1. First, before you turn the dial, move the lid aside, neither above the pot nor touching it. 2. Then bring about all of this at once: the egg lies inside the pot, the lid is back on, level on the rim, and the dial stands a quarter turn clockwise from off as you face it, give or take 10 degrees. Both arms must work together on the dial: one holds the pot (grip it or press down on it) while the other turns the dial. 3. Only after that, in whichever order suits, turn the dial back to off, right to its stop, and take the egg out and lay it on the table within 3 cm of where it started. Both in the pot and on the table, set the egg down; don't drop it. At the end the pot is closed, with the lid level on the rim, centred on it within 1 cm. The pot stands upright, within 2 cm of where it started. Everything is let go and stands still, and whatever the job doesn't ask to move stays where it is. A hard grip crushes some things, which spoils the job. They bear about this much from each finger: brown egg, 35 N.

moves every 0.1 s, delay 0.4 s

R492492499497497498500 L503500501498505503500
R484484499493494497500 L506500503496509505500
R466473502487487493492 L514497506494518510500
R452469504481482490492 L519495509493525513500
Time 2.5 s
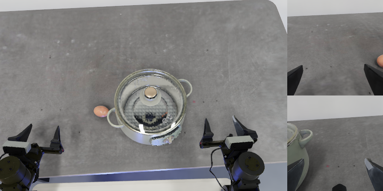C564 R558681318487522597599512510088 L417686312508530595600499492088

R439469510479477488485 L523495511492530515500
R435475514477476487489 L523497511492531516500
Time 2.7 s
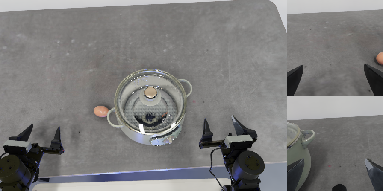C564 R556678317484525596598512513088 L417688312510533594599500490088

R435483516478477486493 L524499512492532516493
R437486515481478486500 L524503511490532516493
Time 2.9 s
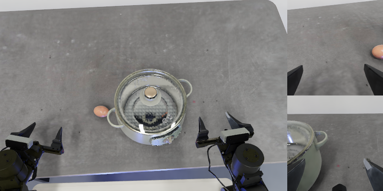C564 R548672317476534591597509522083 L419688313518540590598503479088

R453493510486483489500 L525504511490532516491
R468496505490488492500 L525505510489532515494
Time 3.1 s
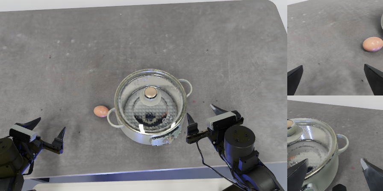C564 R536665319466548581593505536074 L423688316530548582592509461088

R485500500494493495500 L526507510488531514491
R493502499497496498500 L527509510488531514494
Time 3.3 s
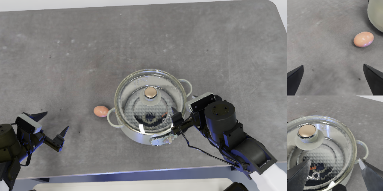C564 R523660323460561569587502549070 L427687319540557572582514444084

R498504498 L528511511488531515493
R498503499 L527512512487531515495
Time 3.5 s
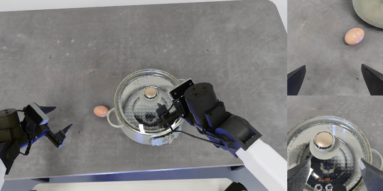C564 R515659325458569559582501557070 L431688322547566559568516428079

R499502499 L528513512487530514500
R499502500 L528514511487529514500
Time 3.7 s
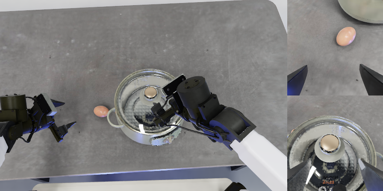C564 R513658325458572556580500560070 L436689325551574544551515415073

R499502500 L522512506490523511500
L515510502492518508500
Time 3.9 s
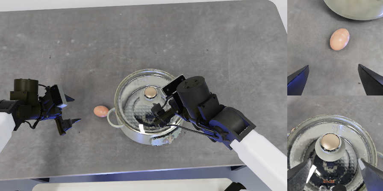C564 R513659325458572555580500560070 L441690329551581529533512406070

L507506498494510504500
L503504496496505502500
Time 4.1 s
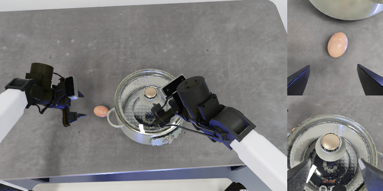C564 R512659325458572555580501560070 L447692333548587513514507401068

L500502495497502501500
L500502496
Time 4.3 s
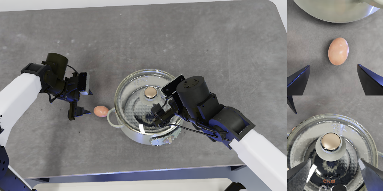C564 R512659325458572555580501561070 L451694335544590503500503400068

L501503496
L501503496
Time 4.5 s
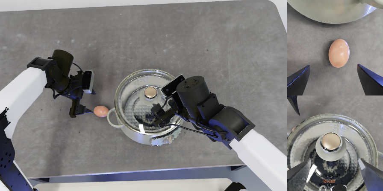C564 R512659325458572555579501561070 L452695336542591499495501400068

L501502497
L500501498
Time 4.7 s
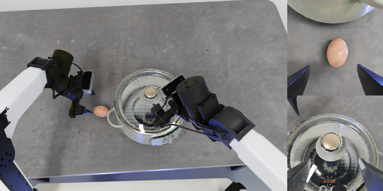C564 R512659325458572554579501561070 L452695336541591498495500400068

hold
hold
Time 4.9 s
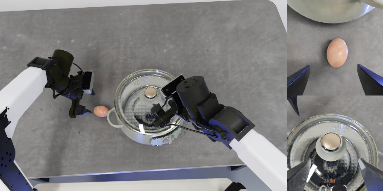C564 R512659325458572554579501561070 L452695336541591497494500400068

hold
R496492502501501500500 L508495498500502497500
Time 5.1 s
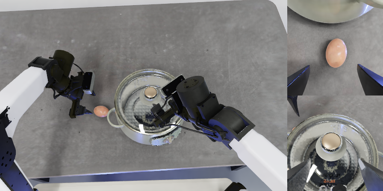C564 R512659325458572554579501561070 L452695335541591497494499400068

R493484505502501501500 L516491496500505495500
R493473505503500501500 L514507496499508494500
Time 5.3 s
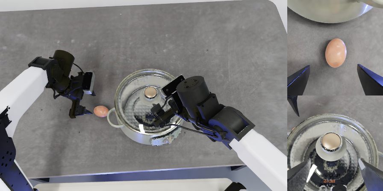C564 R512659325458572554579501561070 L452695335541591496494499400068

R495468504 L506526497499510494500
R495489505 L504538497499507495500
R495514507499500499500 L507537498500505496500
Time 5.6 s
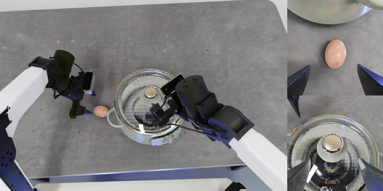C564 R511657325457572555579501561070 L453694335542591496492499400068

R493539510498500498500 L509526500501502497500
R490546514499500499500 L510518499
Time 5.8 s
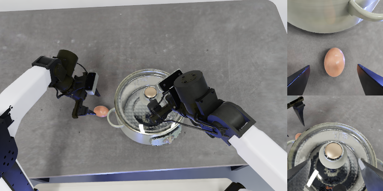C564 R509652326456570556579500562070 L456696334545589492486498401068

R488541516 L507508500500500499492
R488531517 L503504499499499499492
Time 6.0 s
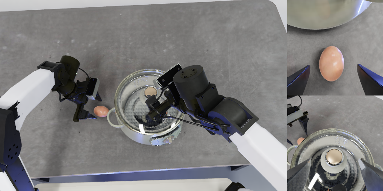C564 R508650327456570556578500562070 L456704333547588489482497402068

R490517515 L501501499499499499484
R492510512 L501500500500499499484
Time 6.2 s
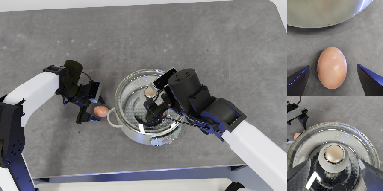C564 R507659329457573554579500562070 L458708333548587489481498402068

R495502507501500501492 L500500499500499500484
R497500503500500501492 L500501499499499500484
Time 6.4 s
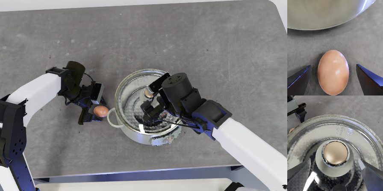C564 R505668331458574553579500562070 L459710333548587489480499402063

R499499501500500501484 L500500499499499500484
R499499501500500500484 L500500499500500500487
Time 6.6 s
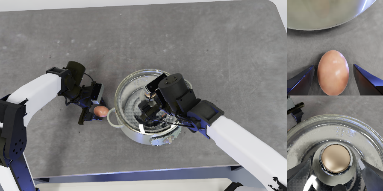C564 R503671333458573554579500562070 L459710333548587489480499402052

R499500501500500500484 L498490501500500500492
R500500501500500500484 L495481501500499500492
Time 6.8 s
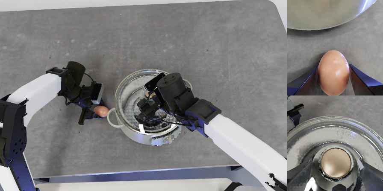C564 R503672334457573554578500562065 L459710333548587489480499402043

R500493500500500500484 L495460504501493501492
R500487500500500500485 L497444506502487502490
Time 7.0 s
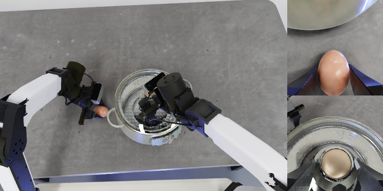C564 R502672334457573554578500562054 L459710333548587489481498402041

R503476501500501500492 L504433508502479505490
R505465503502501502492 L511431506500473506490
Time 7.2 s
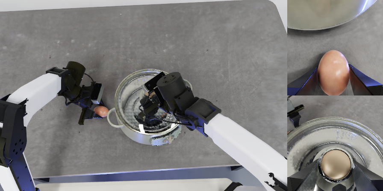C564 R502672335457573554578500562045 L459709333548587489481498402041

R517465510504504503492 L523439503499471507490
R528468514505506504490 L530446503499470507490
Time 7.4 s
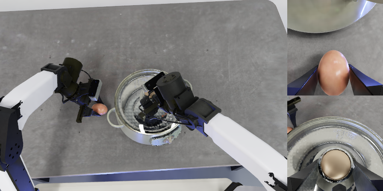C564 R503672334458574553578500562045 L458701334548587492485499401041

R546478518505510503490 L539464501498471507490
R557485520505512502490 L544478500498472506490
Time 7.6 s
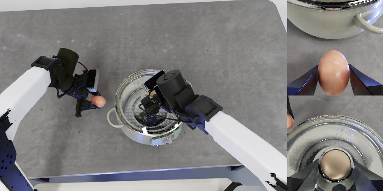C564 R504670333460576551579500562045 L459688335546589499498500400041

R563489522506513502490 L553499498497472504490
R564490522506513502490 L560510497498472503490
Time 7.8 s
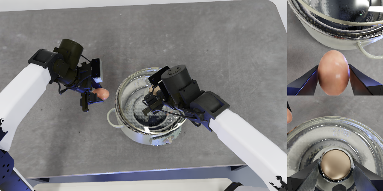C564 R508666334460576551580501560045 L465677336542590507515500401041

R563488522506515502490 L559517499500474501490
R563485522507517502490 L554519501502476500490
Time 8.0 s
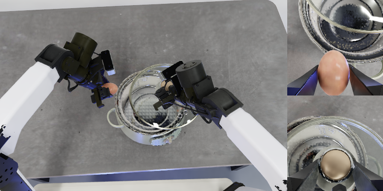C564 R518664337465576554585502553045 L473670336537592512531500405041

R564482522507521501490 L538515504503482499490
R565481523507524500490 L527510506503487499490
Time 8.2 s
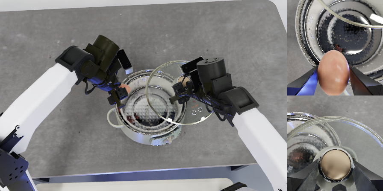C564 R532665341471577557590501544045 L484671335532594515545499411041

R561480523507525500490 L513502507503492499490
R558481521507526500490 L505498508504495499490
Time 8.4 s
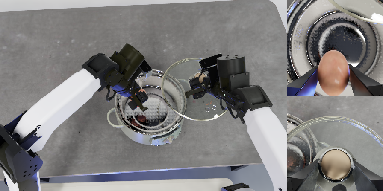C564 R544666344478577560594501533045 L495675333528594517557498418041

R543482518507520499490 L502496507504498499490
R531482516507514499490 L501496507504499500490
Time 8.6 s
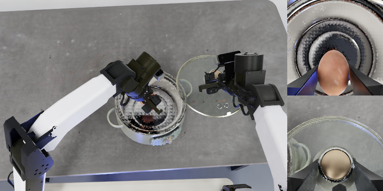C564 R557666347487577563598501520045 L502679332526595519564498423041

R515482513508507500490 L500497506503499500490
R506483511508503499490 L500497506503499500490
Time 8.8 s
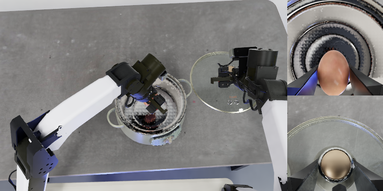C564 R568665350497577564600501503045 L504680333526594520567498426041

R502483509507501499490 L501497505
R502483509507501499490 L501497503
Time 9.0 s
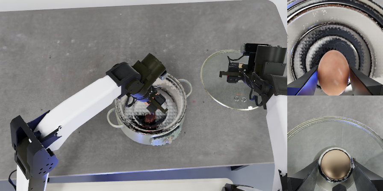C564 R576665351506577563600500491045 L504679333526594521567498426041

R502484509507501499490 L501498502
R503484508507501499490
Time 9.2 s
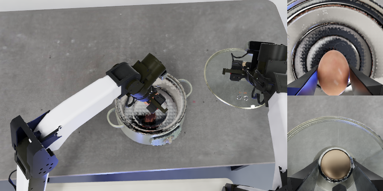C564 R578665352508577563599500488045 L504679333526594522568498426041

R502486507506501499490
R501490504504501499490
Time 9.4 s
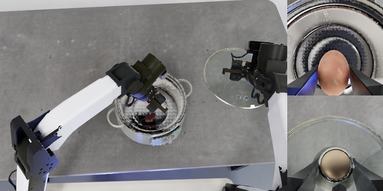C564 R578665352508577563599500488045 L504679334526594523568499427041

R501495502
R500498501
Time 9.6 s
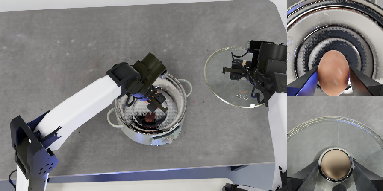C564 R578664353508576565599501487045 L504679334526594523568500427041

hold
hold
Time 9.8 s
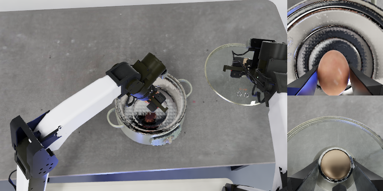C564 R578662354508574567599501487045 L504679334526594523568500427041

hold
hold
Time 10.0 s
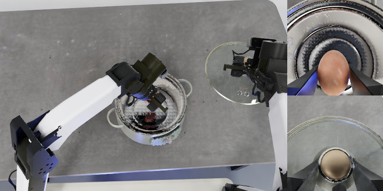C564 R578661354509573567599500487045 L504679334526594523568500427041

L503504503
L506508505
L505527504
L502545502
L501547502
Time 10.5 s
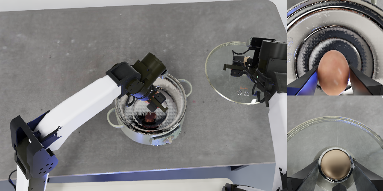C564 R578661355509573568599500487045 L505679335526594524568500427041

L503538504
L503526504
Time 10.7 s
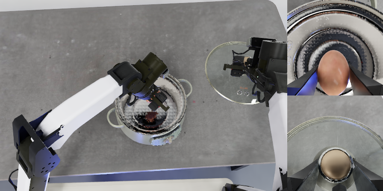C564 R578661355509573568599500487045 L506680336527593524568500427041

L502520502
L500512501
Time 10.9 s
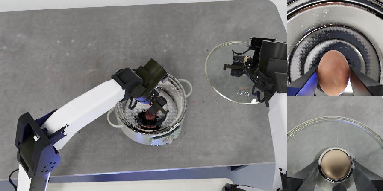C564 R578661355509573568599500487045 L506689335526594523568500427041

L499508500
L497505499499500501521
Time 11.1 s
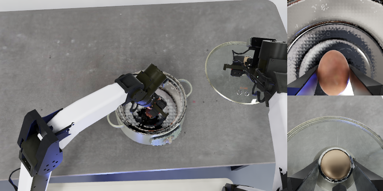C564 R578661355509573568599500487045 L506695336526594524568500427041

L497505499499500501521
L497505499499500501515
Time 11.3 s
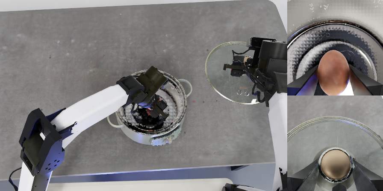C564 R578661355509573568599500487045 L507697337527593524568500427041

L497505499
R491500498500495500490 L496495498
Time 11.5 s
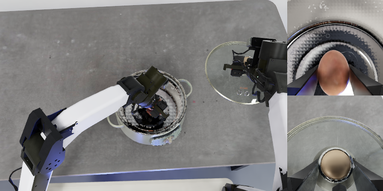C564 R578661355509573568599500487045 L507698337527593524568500427044

R482500496500491500490 L496484497
R461502491500482500490 L493468493501501499500
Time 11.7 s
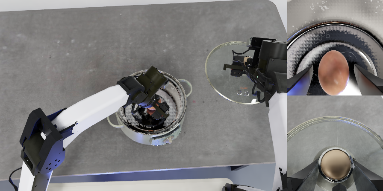C564 R578661355509573568599500487045 L507698337527593525568500427060

R446505488499475501490 L492454492503502496500
R433507484499471501490 L487459487507504490500
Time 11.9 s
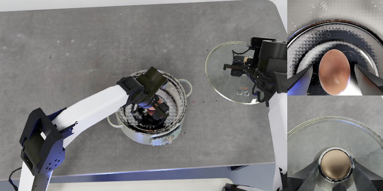C564 R578661355509573568599500487045 L507698337526593524568500427061

R429509482499470501490 L482471482510506485500
R427508480499473500490 L476475482514506481492
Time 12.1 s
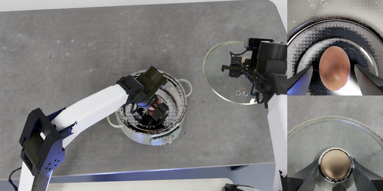C564 R574660354506572569600500492045 L506696336525594523568500427061

R428505481499476500490 L474470486517506479492
R430500481499480500490 L469471488517505479484
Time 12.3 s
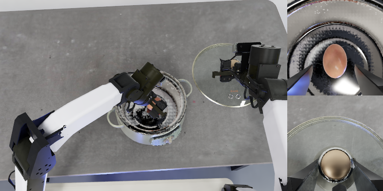C564 R564661352494572569600500508045 L504687334529592526568500427061

R433498482500484500490 L465476487516505481484
R434497483499486501490 L463487484514504483484
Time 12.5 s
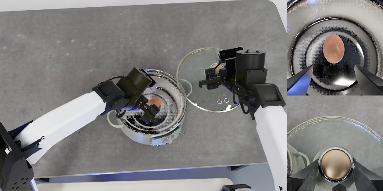C564 R550662348482573566597500526045 L499684330537588531566499424059

R436498483499488501490 L462494482513504484484
R449504487499491500490 L469502483510503486484
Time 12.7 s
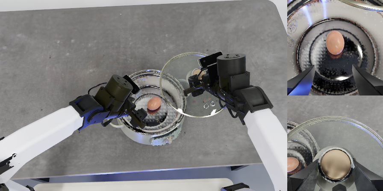C564 R536662344472573563591500541045 L492679326548579538563499423052

R461510490499493500490 L475506486509503488484
R479517496 L487510492506503492484
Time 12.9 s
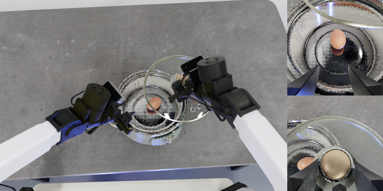C564 R523661340465572559586500551045 L484677323557569544562499422039

R490519499 L496511496504503495490
R496520500 L502508499504502497500
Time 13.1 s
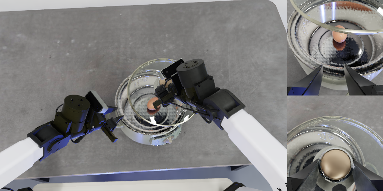C564 R511661337459572556581501558045 L477677319563561548561499421028

R498519500 L501511498
R499515500 L499514497
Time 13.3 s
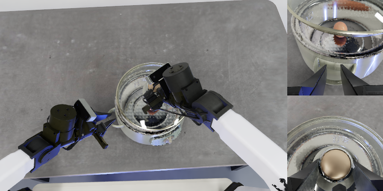C564 R504663335457573553578501562045 L472680317566556550561498421016

R500513500 L498517496497501502500
R500508500 L497518495496500503500
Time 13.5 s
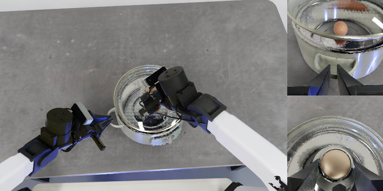C564 R503666334457573553578501562045 L471681317569551551560499420009

R500505500 L496519494496500504500
R500503500500499500525 L495519494496500504500
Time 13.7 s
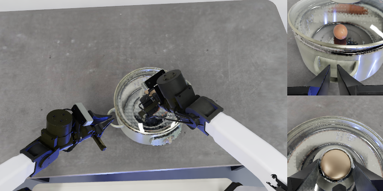C564 R502669334457573554579501562045 L472681318570548552559500420009

R501503500500499499525 L494519493495500505500
R502507497498499498517 L493519493494499505500
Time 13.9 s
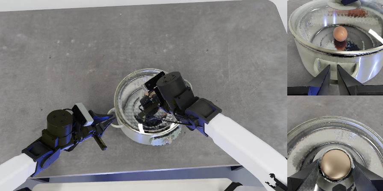C564 R502671334457573554579501562045 L473681318571546552559501419009

R506518492494499495500 L493519492494499505500
R508508488494500495500 L493519492494499505500
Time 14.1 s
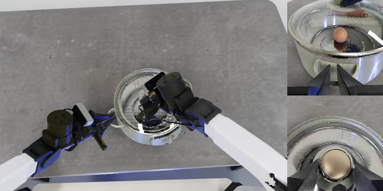C564 R502671335457572555579501562048 L473681318572545553559501419009

R510492486497500497500 L493519493494499505500
R515471478500502500500 L493519493494499505500
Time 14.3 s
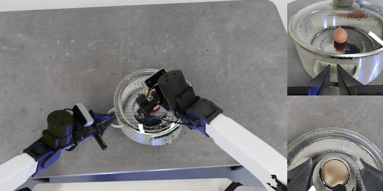C564 R501667336454568558579501562067 L473681318572545553559501419009

R521460470501505501500 L493519492494499505500
R523469464502508501495 L493519492494499506500
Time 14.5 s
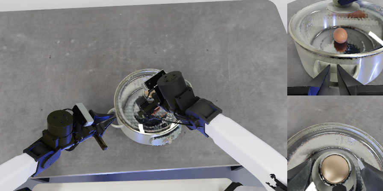C564 R502670335456571555579501562068 L473681318572544553559501419009

R523485463501509501495 L493519493494499506500
R522511462501510501486 L493519492494499506500
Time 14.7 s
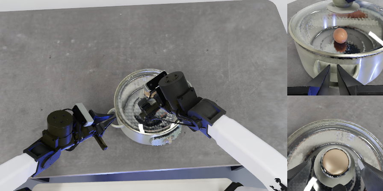C564 R504666332456571555579500562068 L473681318572544553559501419009

R521527461503510502489 L493519492494499505500
R519544459503509502484 L493519493494499505500
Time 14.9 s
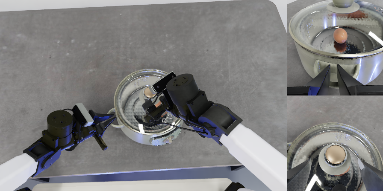C564 R507657327456569558580500560067 L473681318572544553559501419009

R517552460504509503484 L493519493493500505500
R517553463503508503485 L493519492493500505500
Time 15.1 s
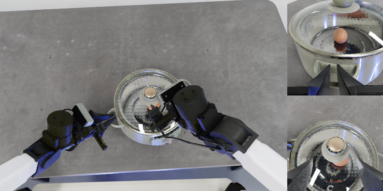C564 R511655320458567561583500556061 L473681318572544553559502419009

R517550467503507502492 L494519491493500505500
R513535477502506502500 L494519491494500506500
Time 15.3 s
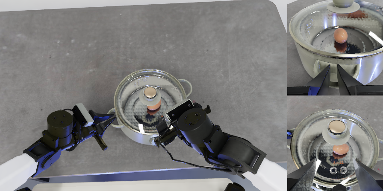C564 R515662311460565564585500552051 L473681318572544553559502419009

R511524484502505501500 L494519492494500506500
R507510493501504501500 L493519493494499506500
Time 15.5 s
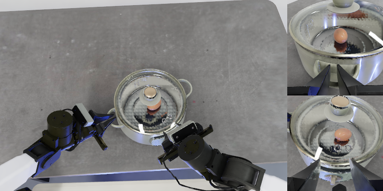C564 R518672303462564567587500550039 L473681318572544553559502419009

R506505499501503500500 L493519492494499506500
R504501502 L493519492494499506500
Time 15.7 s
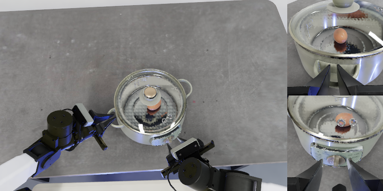C564 R521681297462563568588500548034 L473681318572544553559501419009

R503500501 L493519493494499505500
R503500501 L493519493493500505500
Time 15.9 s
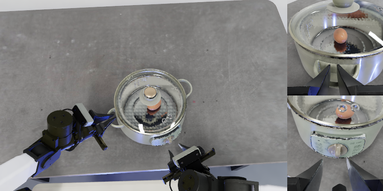C564 R522685294463562569588500547034 L473681318572544553559501419009

R503500501 L493519492494500505500
R503501501 L495519491494500505500
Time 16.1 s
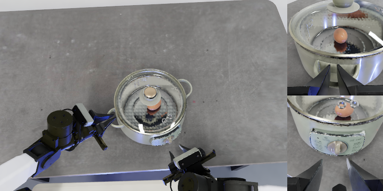C564 R522686294463562570589501546034 L473681318572544553559502419009

R502501500 L494519492494500505500
L493519493494499505500
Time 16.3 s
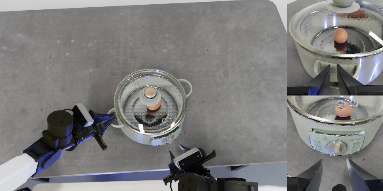C564 R522686294464561570589501545034 L473681318572544553559502419009

L494519492494499505500
L494519492494500505500
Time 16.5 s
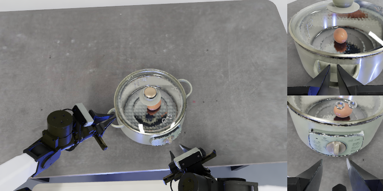C564 R522686294464561571589501545034 L473681318572544553559501419009

L493519493494499506500
R498505506 L493520493494499506500
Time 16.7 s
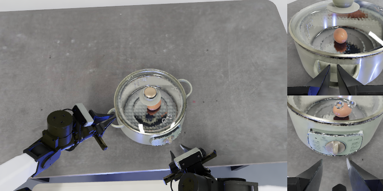C564 R523686294464561571589500545034 L473681318572544553559501419009

R495510511 L493522492494499506500
R490514515 L493524493494499506500
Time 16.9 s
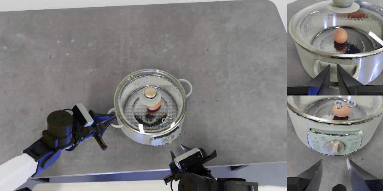C564 R523686294465561571590500545034 L473681318572544553559502419009

R487514516499499501500 L493525493494499506500
R488511513 L493525492493499506500
R489507510 L492524491492499506500
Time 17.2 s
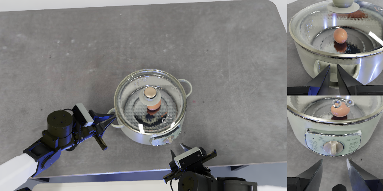C564 R523687296466561572590500543034 L473681318572544553559502419009

R492503505500498502492 L491524491492499507500
R494500502500498501492 L491525491492499507500
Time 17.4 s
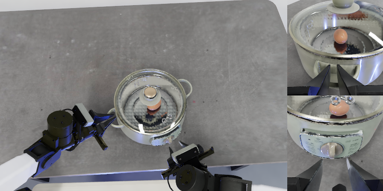C564 R522690299467562572591499542034 L474681319573543554559502419009

R496500500500498501484 L491525491492499507500
R497500500500498501484 L492525491492499507500
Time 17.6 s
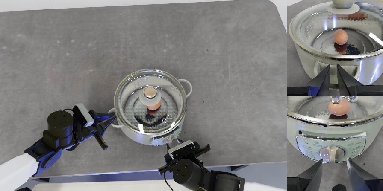C564 R521693301468562571591499542034 L474681319573543554559502419009

R498499500501499501486 L492525491492499507500
R499498501501500500489 L491524491492499507500
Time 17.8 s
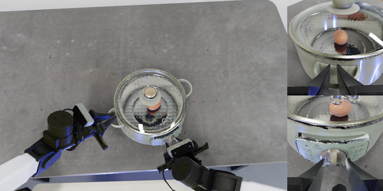C564 R520693302467562571591500542029 L474681319573543554559502419009

R499498501498502505493 L491525491492499507500
R500498501494505511493 L492525491492499507500
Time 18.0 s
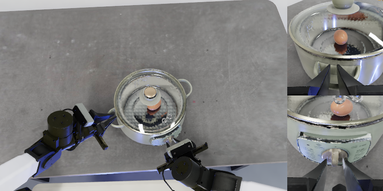C564 R519694301466562571590500543019 L474681319573543554559502419009

R499498501487508520493 L492525491492499507500
R499498501482511526490 L491525491492499507500
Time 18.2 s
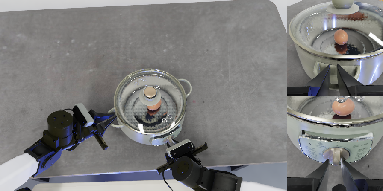C564 R519694301466562570590501544016 L474681319573543554559502419009

R499498501479511529490 L491525491492499507500
R500499501478511530490 L491525491492499507500
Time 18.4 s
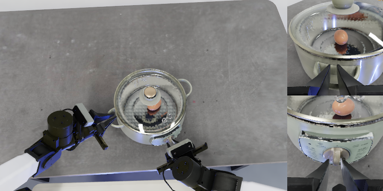C564 R519694301464563569590504543016 L474681319573543554559502419009

R500499501477511530490 L492525490492499507500
R500499502477510530490 L492525491492499507500
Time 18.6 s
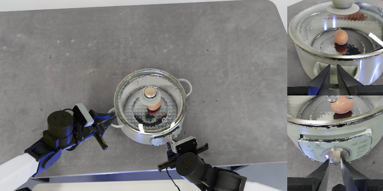C564 R519694301460564565591519538016 L474681319573543554559502419009

R500500502477509530490 L491525491492499507500
R501500502476508530490 L492525490492499507500
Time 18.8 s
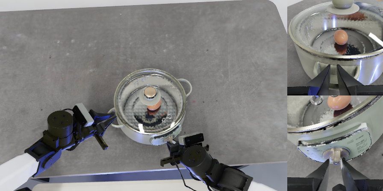C564 R519694301452566558587539528016 L474681319573543554559502419009

R501501501476506529490 L492525490492500507500
R501501501476505529490 L492525490492500507500
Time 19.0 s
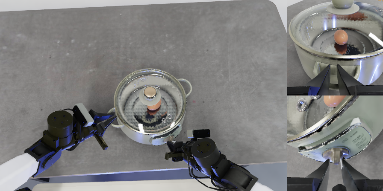C564 R518693300443564551580558516016 L474681319573543554559502419009

R501502501476504528490 L492525489492500506500
R501502501476503528490 L492525489492500506500
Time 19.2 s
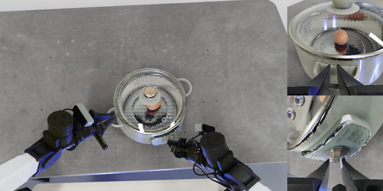C564 R518693300433560544567574503015 L474681319573543554559502419009

R501503501481503522490 L493525489492500507500
R501503501485503515490 L493525489491500507500
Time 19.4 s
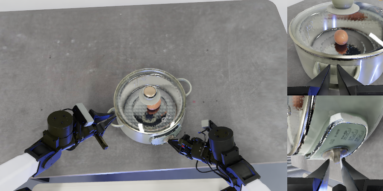C564 R518693300423552536552585489015 L474681319572543554559502419009

R501504501491502507490 L493525489491500507500
R501504501494502502490 L493525489491500507500
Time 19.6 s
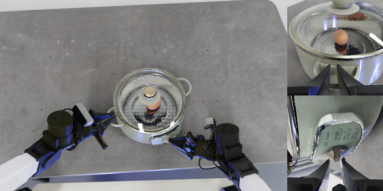C564 R517692300414542530536590475015 L473681319572542554559503419009

R501504501496502499514 L493525489492500506500
R501504501497502499514 L493525489492500506500
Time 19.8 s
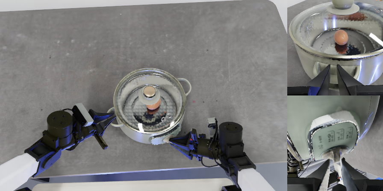C564 R517692300409533526523591465015 L473681319572542555559503419009

R501504501498502499511 L493525489492500506500
L493525489491500507500
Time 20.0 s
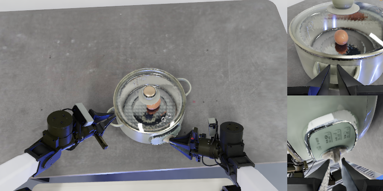C564 R517692300408530525519590462015 L473681319572543555559503420009

L493525489491500507500
L493525488491500507500
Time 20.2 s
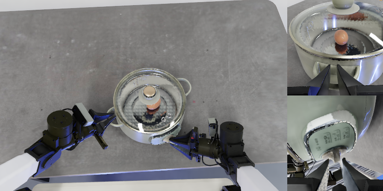C564 R517692300408530525519590460021 L473681319572542555559503420009

L493525488492500507500
L493525489491500507500
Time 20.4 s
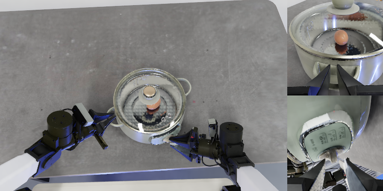C564 R517693300408531525519589458027 L473681319572542555559503420009

L493525489491500506500
L493525488491500506500
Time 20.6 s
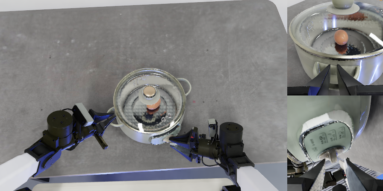C564 R517693300408531525519589458027 L473681319572542555559503420009

R501501502500501499492 L493525489492500506500
R500501502500501499492 L493525489492500506500
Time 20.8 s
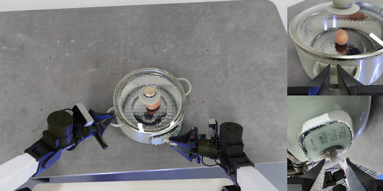C564 R517693300408531525519589458027 L473681319572543555559503420009

R501501501500501499485 L493525489491500506500
R501503501499501499487 L493525489491500507500
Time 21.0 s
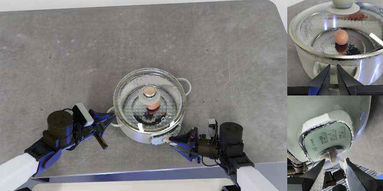C564 R517693300408531525519589458027 L473681319572543555559503420009

R501505500498501499489 L493525489491500507500
R501504499498501499493 L493525489491500507500
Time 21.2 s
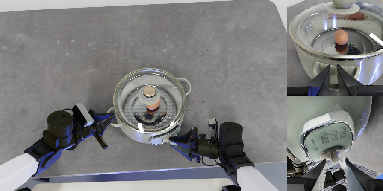C564 R517692300408530525519589459023 L473681319572542555559503420009

R502504500502502494493 L493525488492500506500
R502505500505502489493 L493525488492500506500
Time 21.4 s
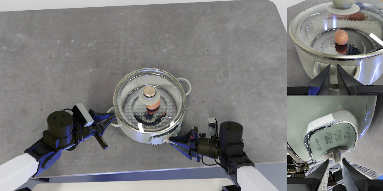C564 R517692300408530525518590460017 L473681319572542555559503420009

R502505500511501481490 L493525489492500506500
R502505500516501475490 L493525489491500507500
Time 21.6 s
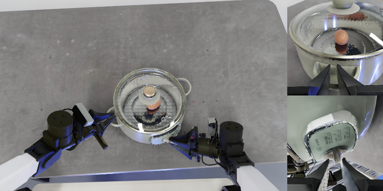C564 R517692300408530525518590460017 L473681319572543555559503420009

R502505500520500471490 L493525489491501507500
R502504500522499471490 L493525489491500507500
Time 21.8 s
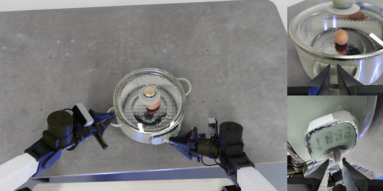C564 R517692300409532526521590462016 L473681319572542555560503420009

R503503501522497471490 L493525488491500506500
R503503501522496471490 L493525489492500506500
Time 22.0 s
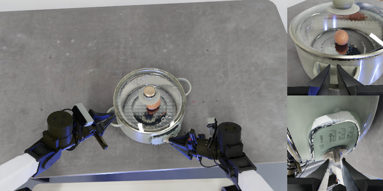C564 R517692300413540529532590470016 L473681319572542555560503420009

R503502501523495471490 L493525489492500507500
R503501502523495471490 L493524489492500507500
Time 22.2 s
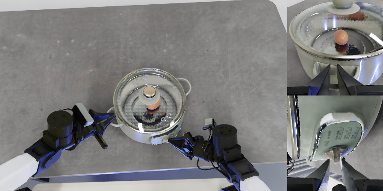C564 R517692300421550536547586482015 L473681319572543555559503420009

R502501502523493472490 L493525489491500507500
R502500502523492472490 L493525488491500507500
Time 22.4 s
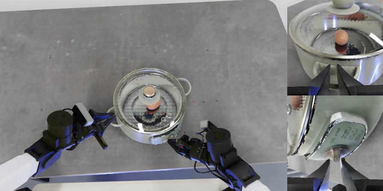C564 R517693300430558542562578495014 L473681319572542555559502420009

R501500502522491472490 L493525488492500507500
R501499502522491472490 L493525489492500506500
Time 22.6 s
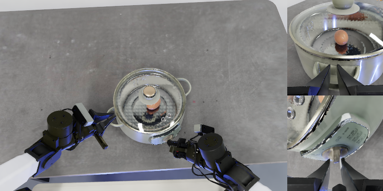C564 R518693300439563549575566508014 L473681319572542555559503420009

R501499501520489473490 L493525489492501506500
R500498501519489473490 L493524489491501506500
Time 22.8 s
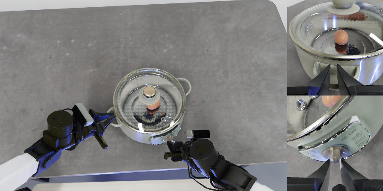C564 R518693301448565556584550520013 L473681319572543555559502420009

R499498501513492478490 L493525488491500507500
R499498502509495484490 L493525488492500507500
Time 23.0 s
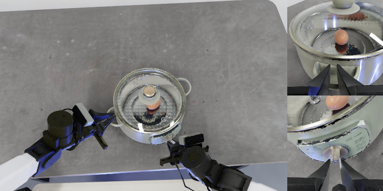C564 R519694301457565563590530531013 L473681319572543555560503420009

R498498501504497492490 L493525489492500507500
R498498500502498497490 L493525489492500506500
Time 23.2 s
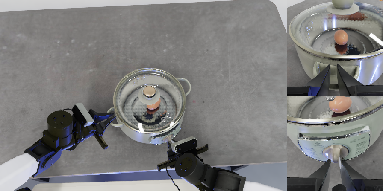C564 R519694301464563569591510539012 L473681319572542555559502420009

R497498499500498500518 L493525489492500506500
R498498500500499500518 L493525489492500507500
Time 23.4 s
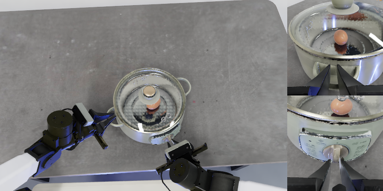C564 R519693301470562573590494543012 L473681319572542554559502420009

R498499499500499500514 L493505489491500507505
R497502497 L492486489491500507505
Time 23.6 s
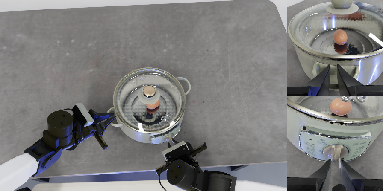C564 R520693302472561574589489543012 L474681319572542555559503420009

R499496491498498500500 L493483488492501506522
R502490485498498500500 L497481492497501504519
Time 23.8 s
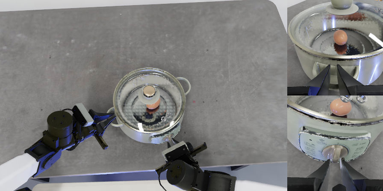C564 R520693302472561575589488543020 L474681319572542555559503420009

R504479490497498500500 L498486490496501506529
R505472498496498499500 L497487489496501507520
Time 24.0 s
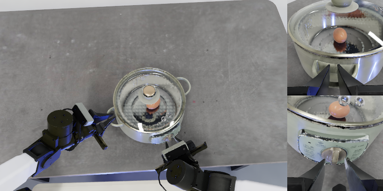C564 R520692302473560575590487543028 L472681318570548553560501420012

R498461510493495499514 L496487487494502509522
R494457518491492498514 L495487485493502510512
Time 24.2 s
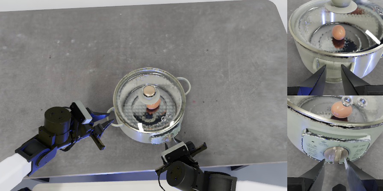C564 R519691301471560574589488545028 L471678316569552550560499420026

R489457527491489499526 L495487485493501511507
R485462531491487499520 L494489486493501512500
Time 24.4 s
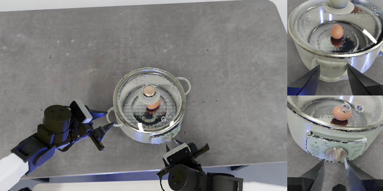C564 R520686299470561573588489545028 L471676315567556549559499420044

R483469535491487500519 L496494491495501508500
R482474537492488502510 L497498495498500504500
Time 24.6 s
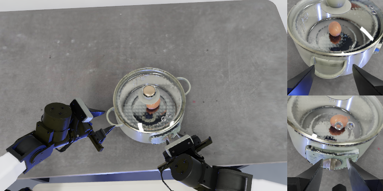C564 R519677303469563571588491547037 L471673313564562546559499419057

R485484529494490502505 L499499498
R488489520496493501500 L500496499
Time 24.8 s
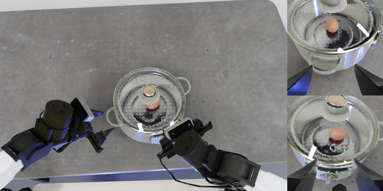C564 R518668309466567566586494551054 L470671311560568542558499419060

R493496508497495501500 L500496499
R496499501498497501500 L501496499
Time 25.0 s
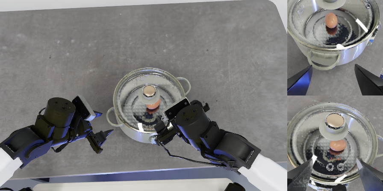C564 R515661317462570561583496556066 L470670309557572540558499419061

R497501497 L501496500
R497501497 L500497500
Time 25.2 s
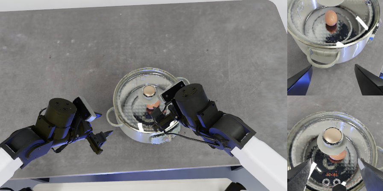C564 R512659323459571557581499559068 L469671309556573540558499419061

R497501497
R497501497
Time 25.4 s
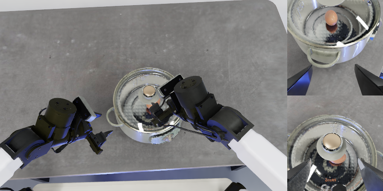C564 R511658325458572556580499561068 L469670309556573540558500419061

R498501498
hold
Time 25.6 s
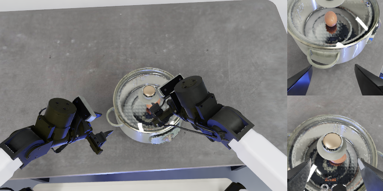C564 R511658325458572556579499561068 L469670309556573540558500419061

hold
hold
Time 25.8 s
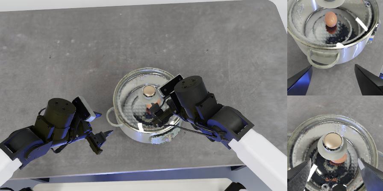C564 R511658325458572555579500561068 L469670309556572540558500419061

hold
R498493503
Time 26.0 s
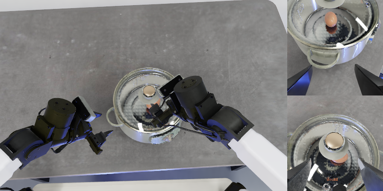C564 R511658324457572554579500562068 L469670309556572540558500419061

R496485506501500501500
R496477506502500502500
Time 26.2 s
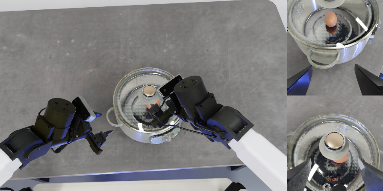C564 R511658324457572554578501562068 L469670309556572540558500419061

R497474504
R495496506
R493520509499500498500
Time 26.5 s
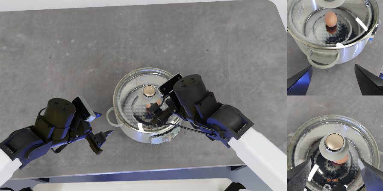C564 R510656325457572554578501562068 L469670309556572540558500419061

R490540514
R487545518499500499500
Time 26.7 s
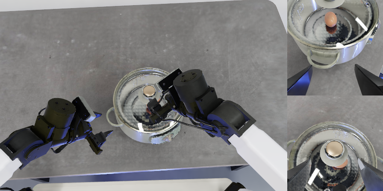C564 R509651326455570555578501562068 L469670309556572540558500419061

R487537519
R487527518
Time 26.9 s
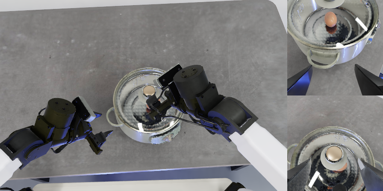C564 R508651327456571555578501562068 L469670309556572540558500419061

R490515515
R492510512
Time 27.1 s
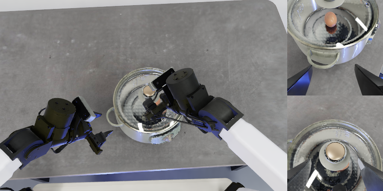C564 R506660329457573553578500562068 L469670309556572540558500419061

R496504507501500501492
R498501504501500500492
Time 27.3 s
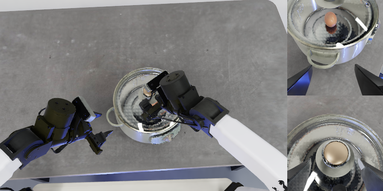C564 R504668332458574552578501562068 L469670309556572540558500419061

R500500502501500500484
R500500502501501500484
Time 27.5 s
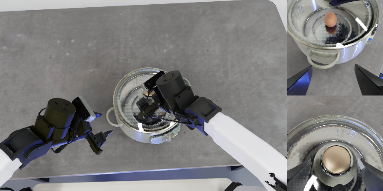C564 R502671335457573553578501562068 L469670309556572540558500419061

R500500501501501500484
R500500501501501500484
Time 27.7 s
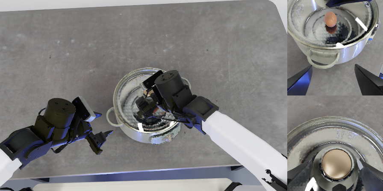C564 R501672336457573553578501562063 L469670309556572540558500419061

R500493501500500500485
R500485500500500500492
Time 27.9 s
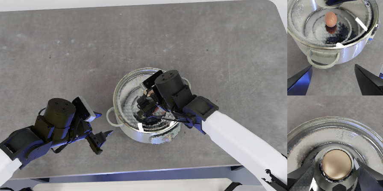C564 R501672336457573553578501562052 L469670309556572540558500419061

R504475502500501501492
R507464505502502502492
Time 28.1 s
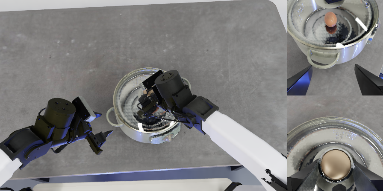C564 R501672336457573554578500562045 L469670309556572540558500419061

R521464512504504503490 L508500505497499504500
R534469517505507504490 L516500510494498508500
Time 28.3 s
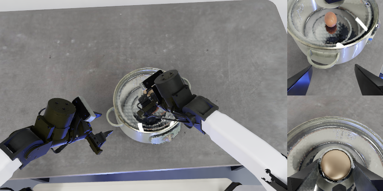C564 R502672336458574553578500562045 L469670309556572540558500419061

R553481521505510503490 L530505520490495513500
R563488524505512502490 L539509526487492517500
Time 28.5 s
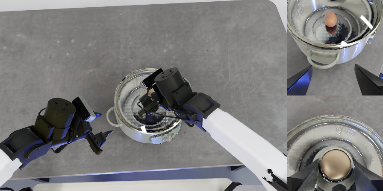C564 R503670335460577551579500562045 L469670309556572540558500419061

R568490525505514502490 L547515531487491517500
R568490525506515502490 L548518533488491516500
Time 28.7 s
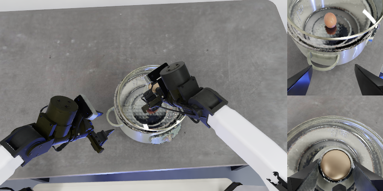C564 R508665336461576552580501559045 L472669310555574538558500418061

R567485525506519502490 L545521533491492513500
R566482526507522502490 L540521531493494510500
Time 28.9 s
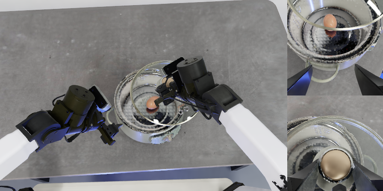C564 R519665340465576555585501552045 L479669315548581534559499419061

R563480526507525501490 L528518522495496507500
R561480526507527500490 L518515514497497505500
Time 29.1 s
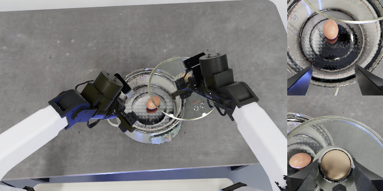C564 R534666345472577558591501542045 L489670322539587530563499422061

R546481521507522500490 L507510506498498504500
R533482517507517500490 L501507502499499503500
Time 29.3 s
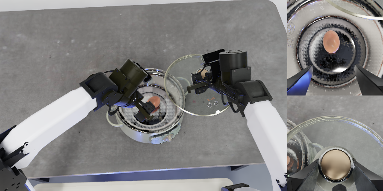C564 R547666348480577561595501530045 L498673329532591526566499425061

R515484512507508501490 L498507500
R506484510507504501490 L499507500
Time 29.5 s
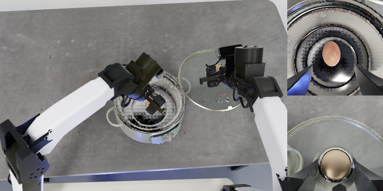C564 R559665352491577563599500514045 L503676334529593524567499426061

R502484509507501500490 L499506500
R501484509507501500490 L499506500
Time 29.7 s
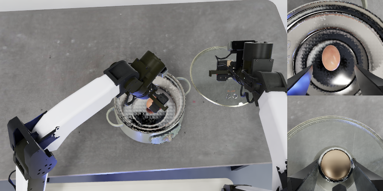C564 R567665354500577564600499501045 L505676335528593524567499426061

R501484509507501500490 L499505500
R501483509507501500490 L500503500
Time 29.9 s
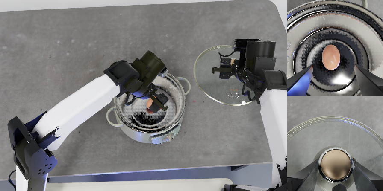C564 R569665355503577564600500496045 L505676334528593524567499426061

R501486507506500500490
R501491504504500500490
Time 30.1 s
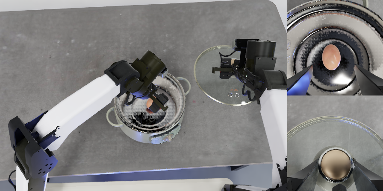C564 R569665355503577564600500496045 L505677335527593524568499426061

R500496501
hold
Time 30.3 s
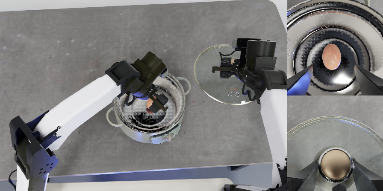C564 R570664356503576565600500496045 L504678335526594524568500426061

hold
hold
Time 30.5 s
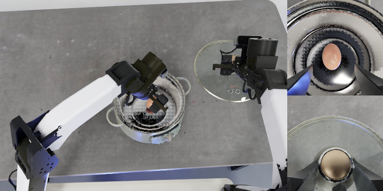C564 R570661357503574568600500495045 L504678335526594524568500427061

hold
hold
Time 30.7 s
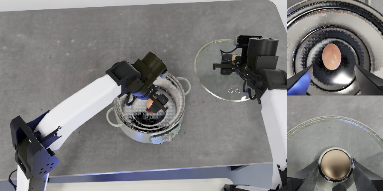C564 R570661357503573568600500496045 L505678335526594524568500427061

L501501503500500501500
L502501506501500502500
L502523506498501504500
L502543506495503505500
L503549506495503504500
L503543504497502502500
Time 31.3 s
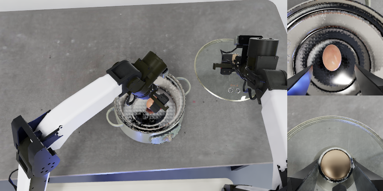C564 R569661357503573568600501496045 L505678335525594524568500427061

L503527504
L504519502
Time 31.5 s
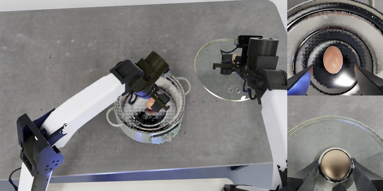C564 R569661357503573568600501496045 L506682336523595523568501426061

L503510501500501499492
L501505500499501499492
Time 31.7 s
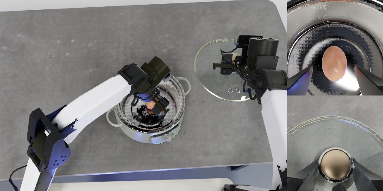C564 R569661357503573568600501496045 L505692337520596519567501426061

L500503500499501499484
L500502500499501499484
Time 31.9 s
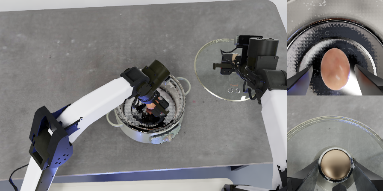C564 R569661357503573568600501496045 L506697338520596519567501426061

L500502500499501500484
L500502499500501500486
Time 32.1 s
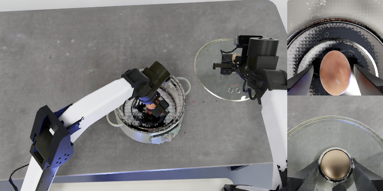C564 R569661357503573568600501496045 L506698338520596519567501426056

R491501497500497500490 L498492499500501500487
R482501495500494500490 L497482498500501500492
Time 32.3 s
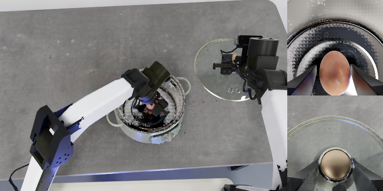C564 R569661357503573568600501496045 L506698338520596519567500426046

R463502490500488500490 L490465497500501500492
R450503486500484500490 L486450498501501499492
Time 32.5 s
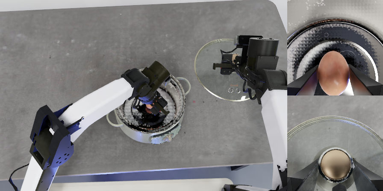C564 R569661357503573568600501496045 L506698338521596519567500426041

R438505482499480499490 L469444499503503499490
R435504481499479499490 L454448499503504499490
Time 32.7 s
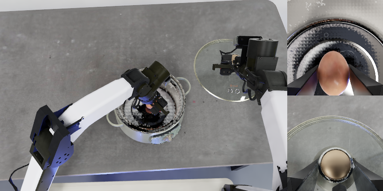C564 R568661357502573569600501497045 L506698338520596518566500425041

R433505480499479499490 L440457500504507499490
R434506479500480499490 L435464500505509498490
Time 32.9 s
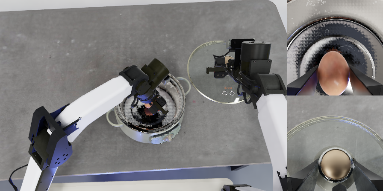C564 R561661354496572569600501505045 L504692337520596518566500425041

R435506480500481499490 L440478497505513496490
R435505481500482499490 L445488497505515494490
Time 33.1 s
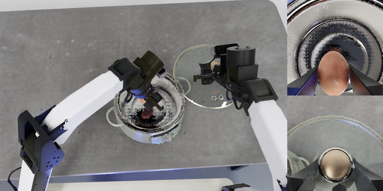C564 R548662351487572568598501518045 L499682337521596519564501423041

R441504484501484499490 L455508496504517492490
R446504486501485499490 L461521496504517491490
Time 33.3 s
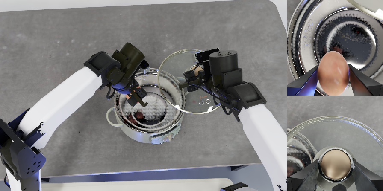C564 R535662347477573565595501532045 L487674337522595521562502422041

R462502491501489499490 L469539494503516490490
R473501495501493499490 L473549494503515490490
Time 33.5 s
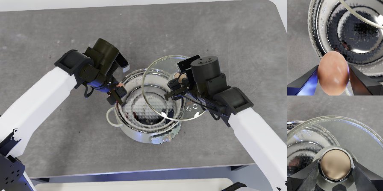C564 R522664342468573561589501545045 L474671336525594521557503418041

R488500499501497499490 L481550496504512491490
R496500501 L488545498504510492490
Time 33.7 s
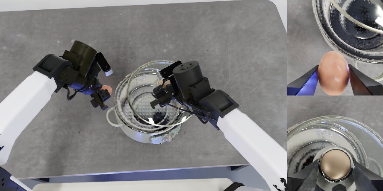C564 R511665338462573556583501555045 L464674335531593519550501413041

L501531502504507494490
L507522503503504496490
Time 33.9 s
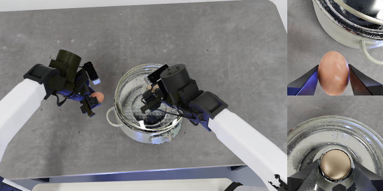C564 R504665336458573554579501561045 L457684333537591516543499410041

L509507504503502497490
L506500502501501497490
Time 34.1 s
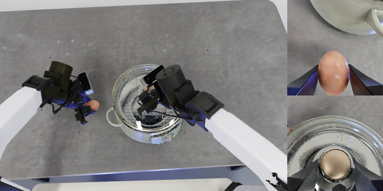C564 R502665335457573553578501562045 L453695331542590514537497407041

L504496500
L504497499
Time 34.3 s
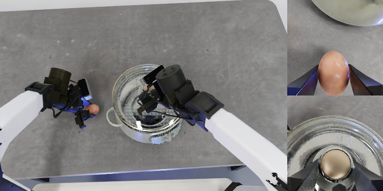C564 R501665335457573553578501562045 L452701331544589514534498406041

L503496499
L503496500
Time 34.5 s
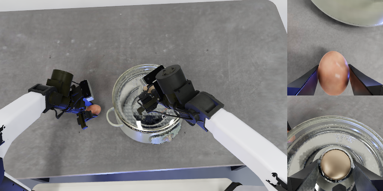C564 R502665335457573553578501562045 L453703332545588515533499406041

L502497500
L501497500
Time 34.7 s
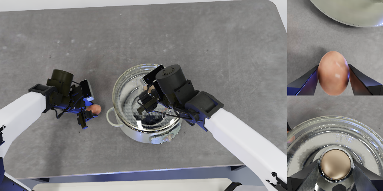C564 R502665336457573553579501562045 L453703332545588515533499406041

L501498500
hold
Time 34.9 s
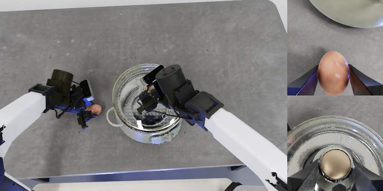C564 R502665336457573553578500562045 L453703332546588515533499406041

hold
R500508500 L504505501
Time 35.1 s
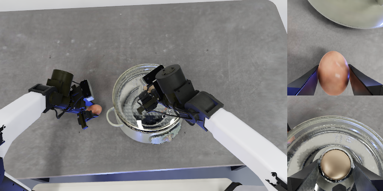C564 R502665336457573554578500562045 L454703332546587514533498406041

R499516500 L507512502
R500519500 L509517503
R500518499 L508521502
R500509500 L506518502
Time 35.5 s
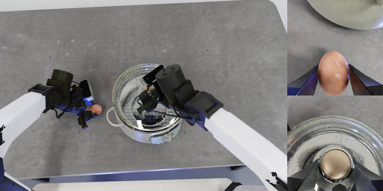C564 R502666336457573554578500562045 L454703332547587515533498406041

R500503501 L505515501
R500502500500500500525 L502510500
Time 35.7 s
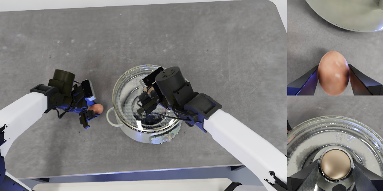C564 R501669336457573554578500562045 L455704333547587515532499405041

R501502499499500500525 L500507500
R503506497498500499517 L498505499500500502521
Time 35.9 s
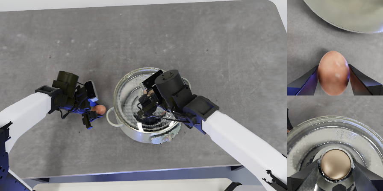C564 R501671336457573553578500562045 L457707333547587515532498405041

R506517492494500496500 L498505499500500502521
R509509487494500496500 L498505499500500502515
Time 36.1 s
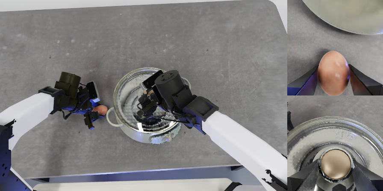C564 R501671336457572554578500562048 L458709334548587515532498405041

R511495485497500498500 L498505499
R516479478 L494496497
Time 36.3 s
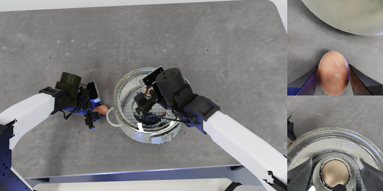C564 R500667338454568557578500562067 L458709334548587515532499405044

R520471473 L489486496
R518476475 L481469494
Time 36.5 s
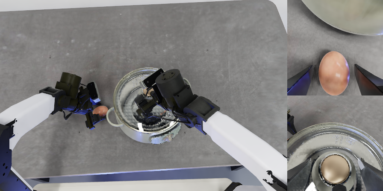C564 R501670337456571555579500562068 L458709334548587515532499405060

R514485480497500498500 L476457493
R508497488497500498500 L481461493
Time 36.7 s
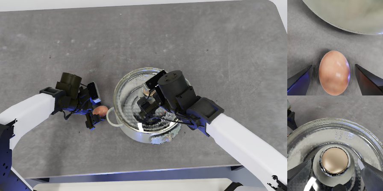C564 R503667334456571555578500562068 L458709334547587515532499405061

R504502494 L486471492
R502504497 L493486494
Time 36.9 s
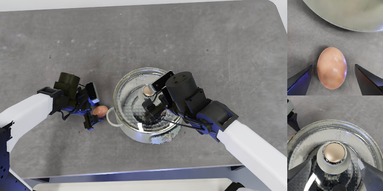C564 R507660329455570556578500562068 L456706332546588515533498406061

R501503498 L498492497
R501503498 L501496499
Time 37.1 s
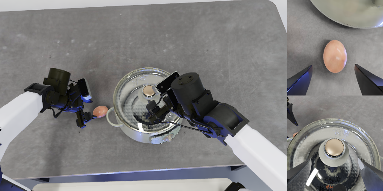C564 R509657327456571555578500562068 L451698332546587516534500406061

R501503498 L501496500
R501502499 L501496500
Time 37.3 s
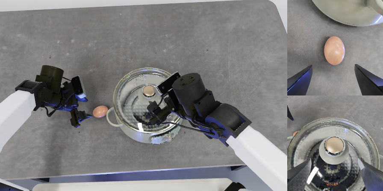C564 R509657326456571555578500562068 L449694331546588515533499406061

L501496500
L501497500
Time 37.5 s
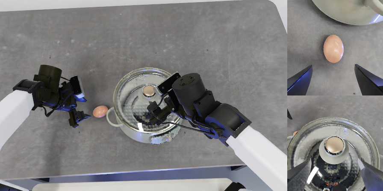C564 R509657326456572554578500563068 L448694330546588515533498406061

hold
hold
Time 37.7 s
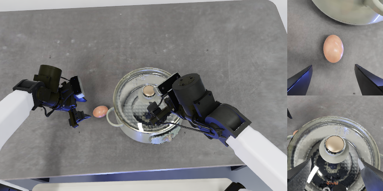C564 R509658326456572554578500562068 L448694330546588515533498406061

hold
hold
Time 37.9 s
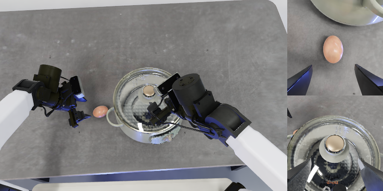C564 R510658326457572554578500562068 L449693330546588515533499405061

hold
hold
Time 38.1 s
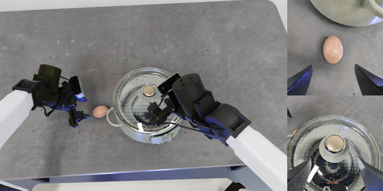C564 R510658326457572554578500562068 L449693330546587515532499405061

hold
hold
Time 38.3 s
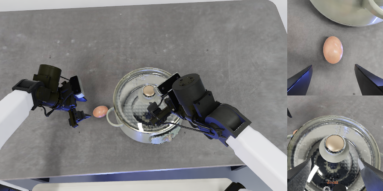C564 R510658326457572554578500562068 L449693330546587515532499405061

hold
hold
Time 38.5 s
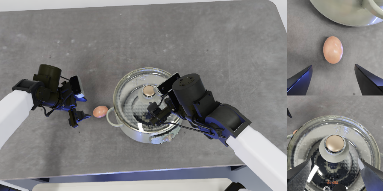C564 R510658326457572554578500562068 L449693330546587515532499405061

hold
hold
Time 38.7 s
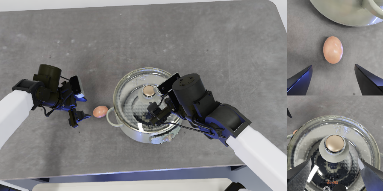C564 R510658326457572554578500562068 L449693330546587515532499405061

hold
hold
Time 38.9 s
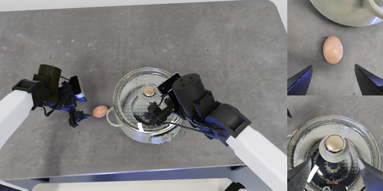C564 R510658326457572554578500562068 L449693330546587515532499405061

done
